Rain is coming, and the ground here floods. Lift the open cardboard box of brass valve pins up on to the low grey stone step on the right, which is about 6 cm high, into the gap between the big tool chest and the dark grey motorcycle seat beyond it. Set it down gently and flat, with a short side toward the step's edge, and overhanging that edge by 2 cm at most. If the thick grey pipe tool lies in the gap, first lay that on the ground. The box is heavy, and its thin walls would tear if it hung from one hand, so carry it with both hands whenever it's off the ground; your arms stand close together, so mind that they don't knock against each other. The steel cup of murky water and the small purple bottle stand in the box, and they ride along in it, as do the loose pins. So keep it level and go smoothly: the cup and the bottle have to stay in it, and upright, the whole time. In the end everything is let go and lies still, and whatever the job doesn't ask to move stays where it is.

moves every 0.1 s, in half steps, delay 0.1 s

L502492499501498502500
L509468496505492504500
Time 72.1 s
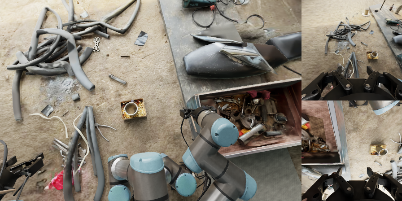C574 R548690294494588546401500488087 L392651241492589546599502514087

L524434493508482509500
L542394494514470514500
L563358501520458523500
L583330520524446529500
L600316549527436537500
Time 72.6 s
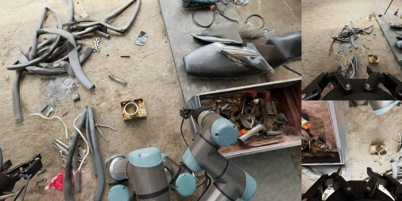C574 R548690294494588546401500488087 L396640240482585549597506525087

L608316587526430543500
L606330631525426548500
L589356678521424553500
L557394721516422557500
L530434684510442544500
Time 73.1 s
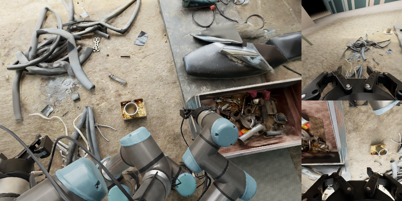C574 R548690294494588546401500488087 L412612253446570546578521559087

L491468705505442544500
L451500717503444544500
L411528732499442546500
L416532685498456537500
L386552676495456537500
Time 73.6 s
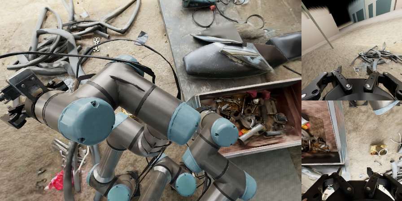C574 R548690294494588546401500488087 L411607285419552527548534581087

L367568658493460533500
L354578645492462532500
L357578621492468527500
L382566590494476521500
L418546557496484512500
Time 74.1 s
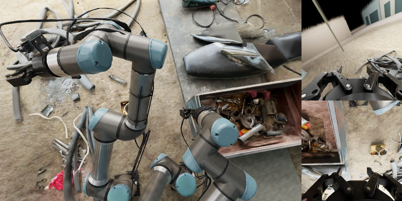C574 R548690294494588546401500488087 L394615307408538509526542587087

L450528533497490507500
L473516518498494504500
L488508508
L494502502
hold
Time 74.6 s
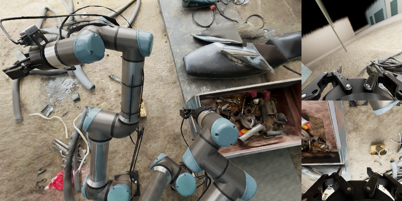C574 R548690294494588546401500488087 L384621314406534502518545588087

hold
hold
hold
R500500500500514507460 L499500498489488498460
R500500500498528516460 L498500497479476497460
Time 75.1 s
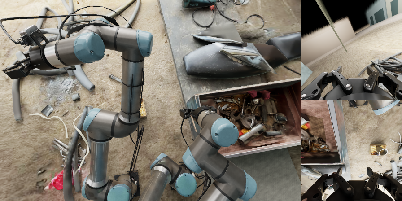C574 R548690294494588546401500488087 L384621314406533501517545588087

R500500500498548526460 L499498496473466499460
R500500500496562534490 L499494496471462500490
R500500500495570537460 L501492497472462504460
R500500500495576539463 L501494497477464505464
R500500500494580542477 L501496494481466508479
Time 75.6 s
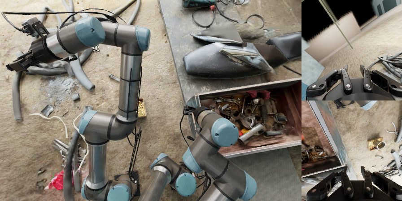C574 R548690294494588546402487512049 L384621315407532482504556583048

R500500500494582542481 L500500493487468509480
R500500500495572537484 L500500493491474508483
R500500500494588545494 L501502494497476514493
R500500500493604555500 L499500496503478519500
R500500500491622563500 L500496493510488527500
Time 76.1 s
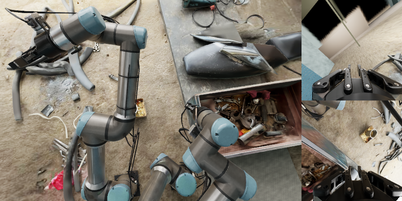C574 R548690294494589546420468551028 L384621314410526466488562578027

R500498500491634570500 L500498493517500532500
R500498500492640575500 L498498494517516537500
R500498500492644575500 L498500494515532538500
R501498502490646576500 L497500495512544536500
R500500500490646576500 L498502497506552534500
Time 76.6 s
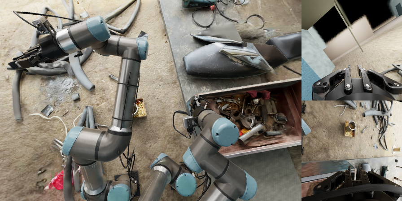C574 R548690294494589546486454587028 L383620314406512469480553582027

R500500500491648578500 L499502498504558528500
R500500500491648578500 L503504501501562523500
R500500500491648578500 L503506501500564514500
R500500500491648578500 L503508501500566507500
R500500500491646578500 L503508501499566496500
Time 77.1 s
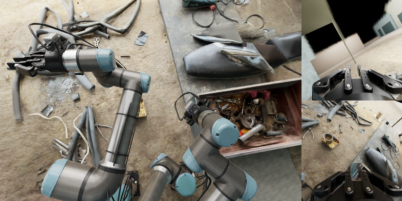C574 R548690294494588546567469568028 L383619315400498499498550587027

R500500500490646576500 L503510501499566488500
R500500500491640573500 L503510501498564479500
R500500500491632570500 L504508499497562473500
R500500500493612558500 L504508499494558466500
R500500500494594549500 L504510499492554459500
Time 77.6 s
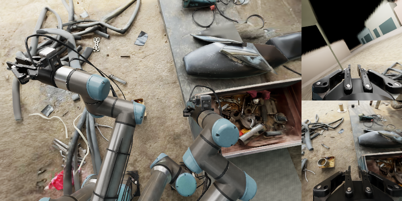C574 R548690294494588546600505502028 L383619316406504533530549582027

R500500500496564534500 L503508498492540467500
R500500500497540521500 L504508495495526477500
R500500500498522511500 L503504493497514485500
R500500500499510506500 L501500494498506494500
L499498496
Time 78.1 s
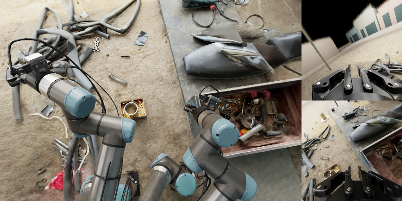C574 R548690294494588546593522470028 L384621316415519550552546572027

L501498497
L501498497
L501498497
L501498497
L501496497
L501498497
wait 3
L501506504499502498500
L504524517495504496500
L510552537488510493500
L515590559479516490500
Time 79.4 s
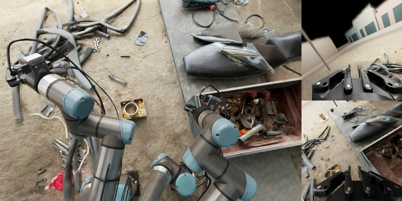C574 R548690294494589546592523468028 L384621316416520551554546571027

L522632581468524485500
L531676597460528479500
L540718603450534471500
L549756599444536463500
L539708573456528469500
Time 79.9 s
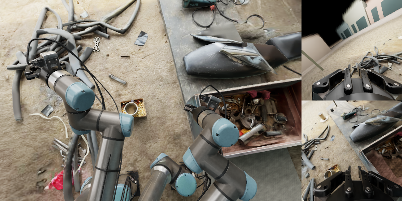C574 R548690294494589546592523468028 L388642328425536556566551555027

L547732560451528463500
L554756546447530456500
L545708532457522464500
L557738517451524455500
L568758498446524447500
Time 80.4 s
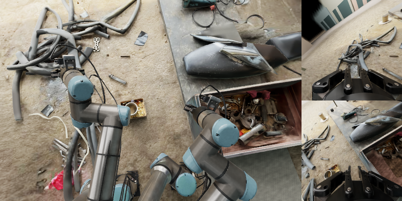C574 R548690294494589546592523468028 L394674337442561554581548533027

L557708491457518457500
L569730474451518448500
L580738454448516439500
L566690459458512451500
L578698441453510443500
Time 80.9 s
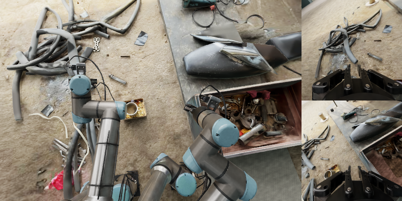C574 R548690294494589546592523468028 L405712336469587539595529512027

L588694427451506437500
L602696411448502429500
L610686401448498424500
L610664398449496423500
L605636404454492427500
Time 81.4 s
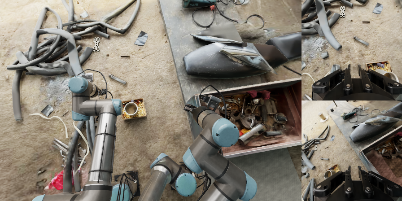C574 R548690294494589546592523468028 L419741325501599515600498505027

L594608414460490433500
L581582427467490443500
L565560443474490453500
L547540459481492467500
L531524475487494477500
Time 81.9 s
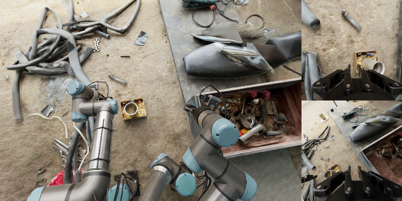C574 R548690294494589546592523468028 L432757312534594496594467513027

L517514486492496488500
L509508492496498493500
L502504496
L501504497
hold
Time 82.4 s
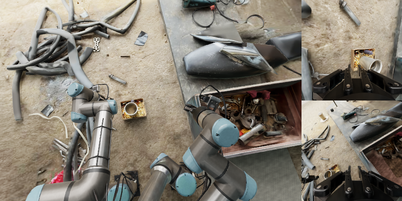C574 R548690294494589546592523468028 L435759310540591493591461516027

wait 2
R498508508498498501500
R487530530495490503500
R467564563488478508500
R436606595479464512500
R399654622470452513500
R356700634462442515500
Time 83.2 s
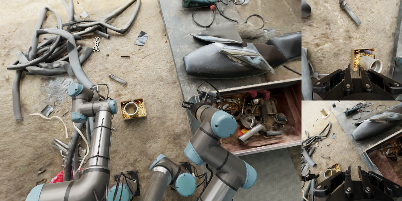C574 R545696301488590542594524475028 L435760310541591493591461516027

R375668604469452511500
R341698593466448510500
R378648562476462507500
R347680551472456504500
R321704534469452504500
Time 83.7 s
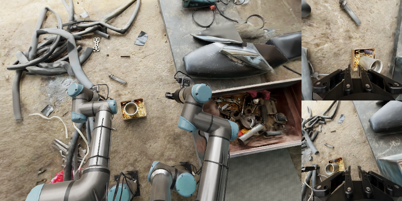C574 R525723317474594521596527495028 L435760310541591493591461516027

R351668522473462503500
R341680507472460502500
R353668492476464499500
R377642485480470499500
R412602486486478500500
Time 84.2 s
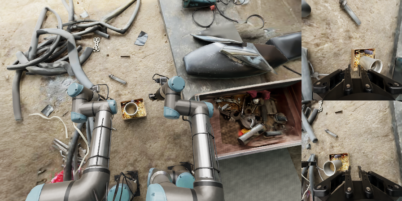C574 R502749320471596502595529512028 L435760310541591493591461516027

R445562489490486499500
R471534493494492499500
R485516496
R493508500
R497502502
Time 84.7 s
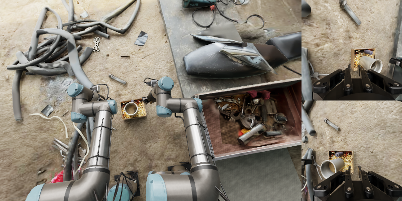C574 R494759318471596494594529517028 L435760310541591493591461516027

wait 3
R496510501 L506510501
R492522498 L510522501
R489532498 L514532500
R487540494 L516542499
R487542494 L518546498
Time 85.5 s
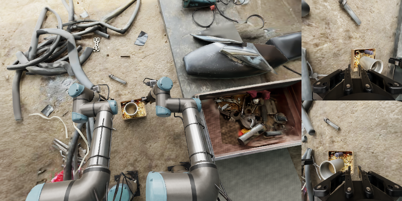C574 R493761319472596494594529518028 L436761310540591493591461516027

R487544494 L518548498
R485544496 L521548498
R485546496 L521548498
R487538494 L516540499500498500500
R487540494 L516540499
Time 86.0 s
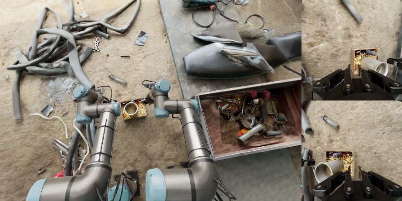C574 R491767318472596494594529518028 L439768310540591493591461516027

R487540494 L518542498
R487544494 L519544497
R487544494 L519544497
R488544496 L519542497
R488540496 L517540496
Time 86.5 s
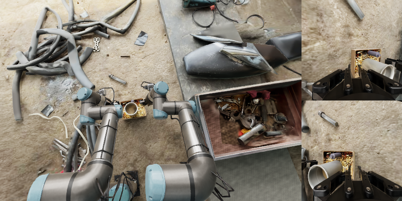C574 R489773318472596494594529518028 L441774309540591494591461517027

R488536496 L515536497
R488534496 L515534497
R491530497 L512530497
R491526497 L511526498
R493522497 L511522498
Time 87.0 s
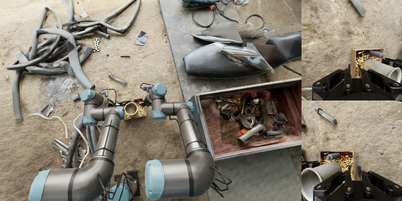C574 R487779317472596494594529518028 L443779309540591494591461517027

R493518497 L509520499
R495514496500500500489 L506514498499500498490
R496510498500500500489 L504512499499500498490
R498508497500500500482 L503508498500500500483
R499506498500500500482 L502506499500500500483
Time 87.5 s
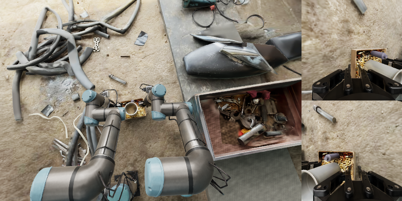C574 R487781317472596495594529518026 L444781309541591493590461517025

R499504498498502501482 L502504499500500500481
R499504498498502501488 L502504499500500500488
R499502498498502501486 L502504499500500500485
R499502498500500500490 L502504499500500500489
R496502498501500502492 L499504498500500500492
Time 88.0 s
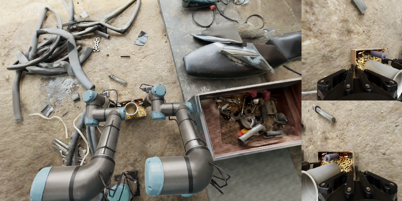C574 R487781317472596494594529518008 L445781309541591494590461517008

R496502498501500502493 L499504498500500500492
R496498498501500502493 L499502498498500501492
R496496498499500503493 L499498498
R496488498 L499490498
R496480498 L499482498
R497468499 L500472500
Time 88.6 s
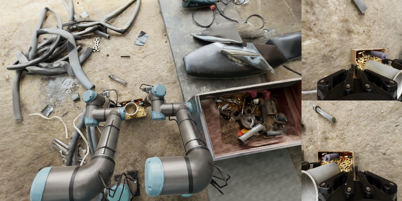C574 R487781317472596494594529518007 L445781309540591493591461517008

R498458501 L501462502
R498464501 L501468502
R498474501 L501476502
R499482503 L501486502
R499490503 L501492502
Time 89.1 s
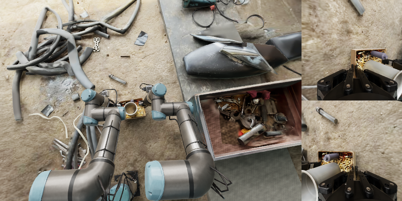C574 R486777316471596494594529518007 L445777308540591493591462517008

R499492503 L502496503
R499494503
R499496503
R499496503
R498496501
R498496501
R498496501
R498496501
R498496501
R498496501
R498496501
R502494503 L506498501
R506490506 L509494503
R515484509 L519488507
R525480512 L527482511
R529476515 L532478512
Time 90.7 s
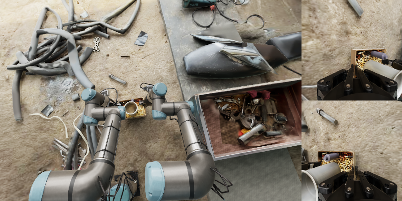C574 R487776317471596494594529518007 L446776309540591493591461517008

R534472516 L536476515
R535472517 L539474515
R537470516 L539472515
R530476513 L532476512
R532478515 L535480513
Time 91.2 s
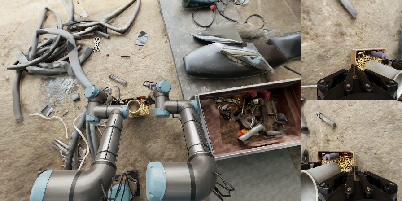C574 R493773319471596494594529518007 L451773312540591493591462517008

R534480516 L536482515
R537480516 L539482515
R538480518 L543482517502502499492
R541482518500502500493 L543482517
R541482518 L544482519
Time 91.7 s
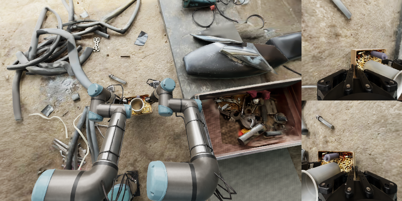C574 R497770321471596494594529518007 L456770314540591493591462517008

R542482520 L544484519
R542480520 L545482518
R534484516 L536486515
R534486516 L536490515
R534488516 L537492516
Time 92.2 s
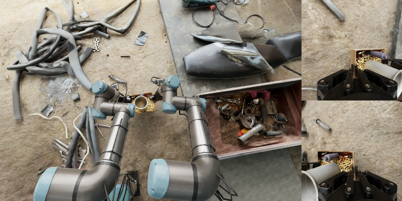C574 R504768324471596494594529517007 L462768317540591493591461516008

R538490518 L540494517
R541492518 L544496519
R544492519 L544496519
R544494519 L547496520
R544494519 L547496520
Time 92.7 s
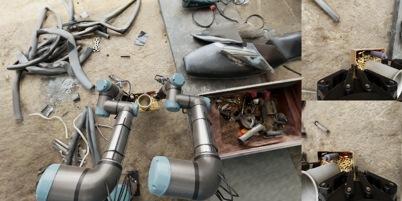C574 R510767327471596494594529517007 L468766319540591493591461516008

R544494519 L547496520
R534494516 L536498515
R534496516500502500493 L536498515499502498492
R534496516 L537498516
R538496518 L540498517
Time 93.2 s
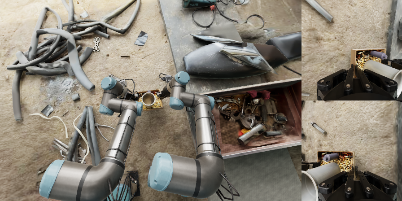C574 R516766329471596494594529517007 L474766322540591493591461516008

R541496518 L544498519
R544496519 L545498518
R544494519 L545498518
R544494519 L547498520
R544494519 L547498520
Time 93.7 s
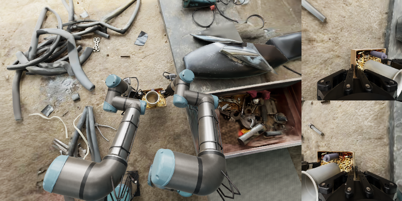C574 R523766332472596494594529516007 L481765325541591493591461516008

R534496516 L536500515
R534496516 L536500515
R536496515 L537500516
R540496517 L540498517
R541496518 L544498519
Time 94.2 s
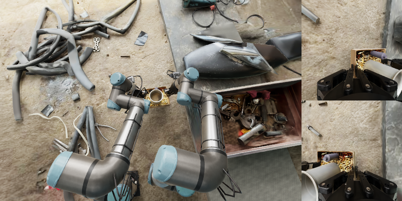C574 R528765334472596494594529516007 L486765327541591493591461516008

R544496519501502502493 L545498518500502500492
R544496519 L547498520
R544496519 L547498520
R544496519 L547498520
R534496516 L537500516
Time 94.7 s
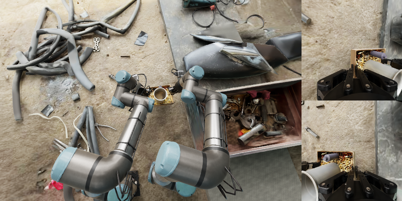C574 R535765337471596495594529516007 L493764330541591493591461515008

R534496516 L537500516
R536496515 L537500516
R539496515 L540500517
R543496517 L543500517
R543496517 L545498518
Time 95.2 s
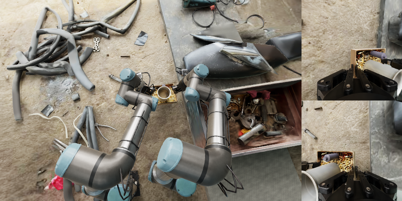C574 R541764339471596495594529516007 L499764333541591492591461515008

R544496519 L545498518
R545496518 L545498518
R545496518 L545498518
R536496515 L536500515
R537496512 L538500513
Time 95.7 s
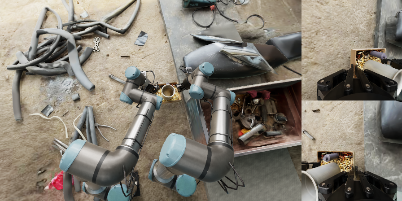C574 R548764342471596495594529516007 L506763335541591492591461515008

R537496512 L539500512
R541498511500502500493 L542500513
R544498512 L545502513
R545498511 L547502512
R547498512 L548502511500502500492
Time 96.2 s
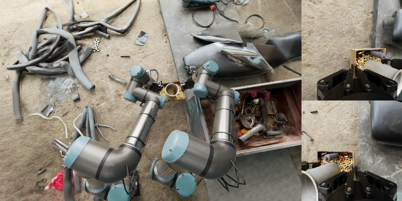C574 R553764344471596495594529515007 L511763337541591492591461515008

R547498512 L548500511
R547498512 L548500511
R535498510 L537500509
R536498507 L539502508
R538498506 L539502508
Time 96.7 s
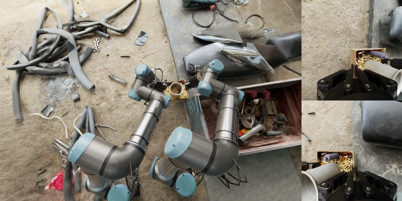C574 R561763346471596495595529515007 L519763339541591492591460514008

R540500507 L543502507
R545500506 L546502508
R546500508 L548502507
R548500507 L550502507
R548498507 L550502507
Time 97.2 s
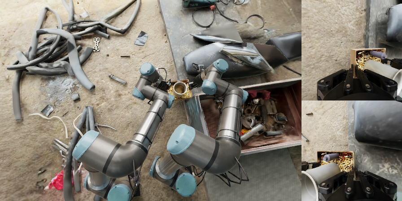C574 R567763346471596495595529515007 L525763340541591492591461514008

R548498507 L550502507
R538498506 L539502505
R538500506 L539502505
R538500506 L539504505
R540500507 L543504507
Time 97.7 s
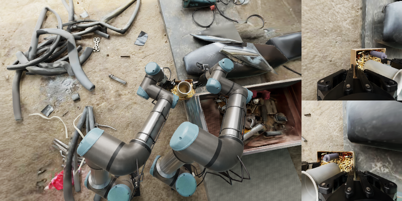C574 R574763347471596495595529515007 L532763341541591492591461514008

R545500506 L546504508
R546500508 L548502507
R548500507 L549502506
R548500507 L549502506
R548500507 L550502507
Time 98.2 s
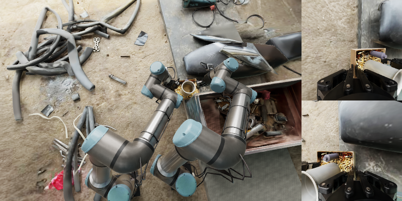C574 R581764348471596495595529515007 L539763342541591492591461514008

R538498506 L539502505
R538500506 L539504505
R538502506 L539504505
R539502505 L540506507
R539502505 L540506507
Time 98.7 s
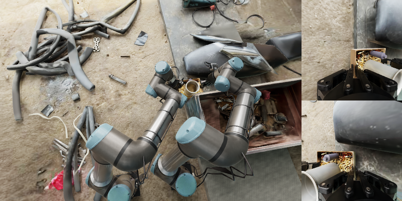C574 R587764349471596495595529515007 L545763342541591492591461514008

R538502506 L539506505
R535502506 L537506505
R531504503 L532506505
R528502503 L529506505
R527502504 L527506504
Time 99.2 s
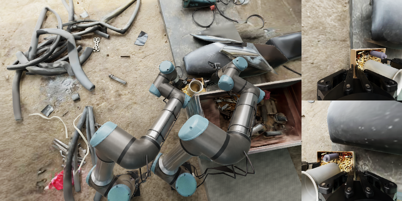C574 R592764350471596495595529515007 L550764343541591492591461514008

R522502505 L524506503
R519502504 L522504505
R518502502 L519504504
R517502503 L518504502
R516500502 L517504503
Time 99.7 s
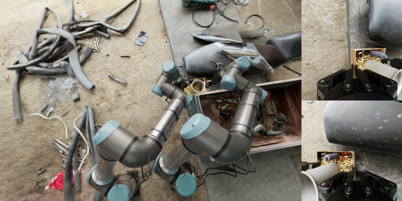C574 R596765351471596495595529515007 L554765344541591492591461514008

R511500502 L513504501
R508502502 L511506502
R507504500 L508506502
R506504501 L508508502
R506506501 L507508503
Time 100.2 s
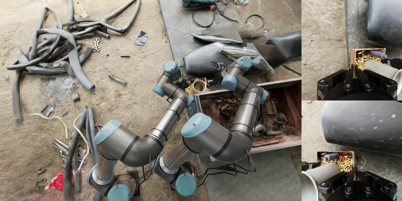C574 R598765351471596495595529515007 L556765344541591492591461514008

R506506501 L507508503
R504506502 L507508503
R504504502 L507508503
R504504502 L507508503
R504504502 L506506501
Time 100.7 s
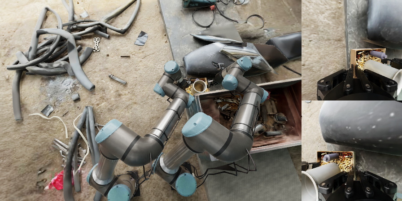C574 R599766351471596495595529515007 L557766344541591492591461514008

R503504501 L503508501
R500506500 L503508501
R500506500 L501508502
R500508500 L500510500
R497508499 L500510500
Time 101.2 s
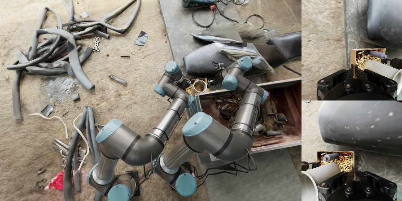C574 R600767351471596495595529515007 L558767344541591492591461514008

R497506499 L500510500
R497506499 L500508500
R497506499 L500508500
R497506499 L500508500
R497506499 L500508500
R499506498 L500506500
R499506498 L500506500
R499506498 L500506500
R499506498 L500506500
R499506498 L500506500
R497506499 L500506500
R497506499 L500506500
R497506499 L500506500
R499506498 L500506500
R499504498500500500521 L500504500501500502520
R499504498500500500521 L500504500501500502520
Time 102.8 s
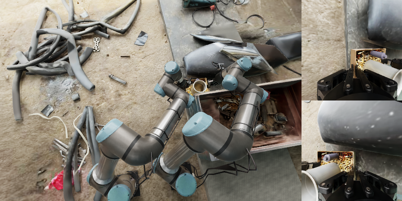C574 R600767351471596496595529515007 L558767344541591492591461514008

R499504498500500500521 L500504500501500502520
R500502500498500501521 L500504500500500500520
R500498500498500501517 L497498499498500501517
R503492501 L491496501
R506480501 L487486502
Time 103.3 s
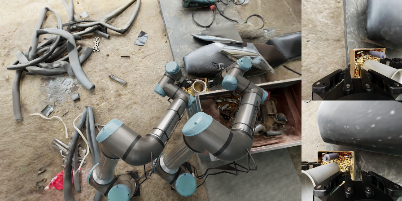C574 R600767351471596495595529515028 L558767344541591492591460514028

R508472502 L482476502
R510464501 L478468503
R513458501 L476462504
R516452502 L476460504
R516450502 L476458504
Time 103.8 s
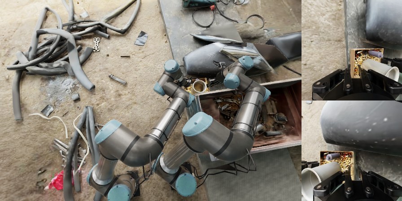C574 R600763351471596495594530515028 L556763345541591492591461514028

R517450501 L474456505
R517450501 L474456505
R517450501 L474456505
R516450502 L474456505
R513458501 L479466504
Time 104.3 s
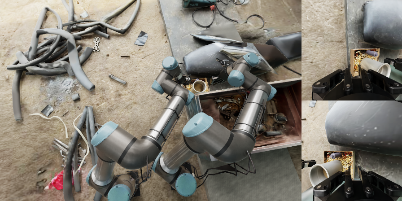C574 R603756352471596495594530515028 L553756345541591492591461514028

R513458501502502499525 L479466504500500500524
R513458501502502499525 L479466504500500500524
R514456500500502500540 L478464503500500500540
R514456500500500500540 L478464503501500502540
R512466499500500500540 L482472502501500502540
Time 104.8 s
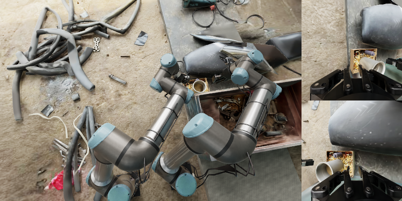C574 R605750352471596495595529515043 L551751346541591492591461514043

R507476500500500500537 L485482503501500502537
R504486499500500500528 L489490502501500502529
R503490501500500500520 L491496501500500500519
R502494499500500500516 L494500502498500501517
R502496499500500500507 L494502502498500501507
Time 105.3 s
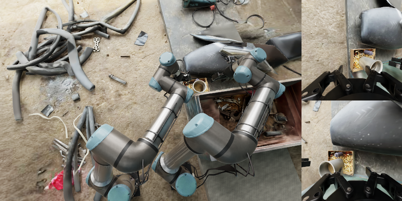C574 R605747352471596495594529515084 L550748346541591492591461514084

L494502502
L494504502
L494506502
L496506501
L497506499
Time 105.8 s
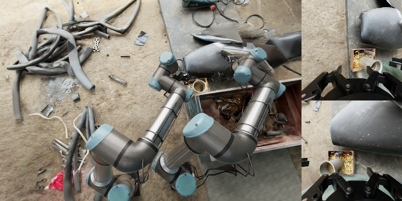C574 R606747352471596495594529515087 L549747346541591492591461514087

L497504499
hold
hold
hold
hold
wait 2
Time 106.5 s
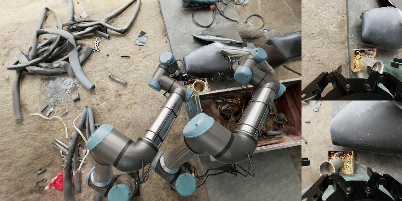C574 R606747352471596495594529515087 L549748346540591491591461514087

hold
hold
hold
hold
hold
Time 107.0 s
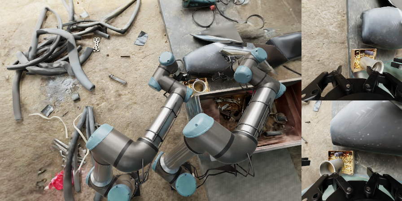C574 R606747352471596495594529515087 L549748346540591491591461514087

hold
hold
hold
hold
hold
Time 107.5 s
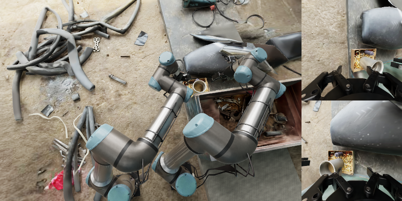C574 R606747352471596495594529515087 L549748346540591491591461514087

hold
hold
hold
hold
hold
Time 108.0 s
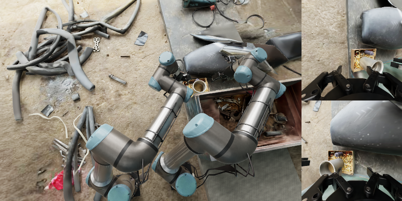C574 R606747352471596495594529515087 L549748346540591492591461514087

done
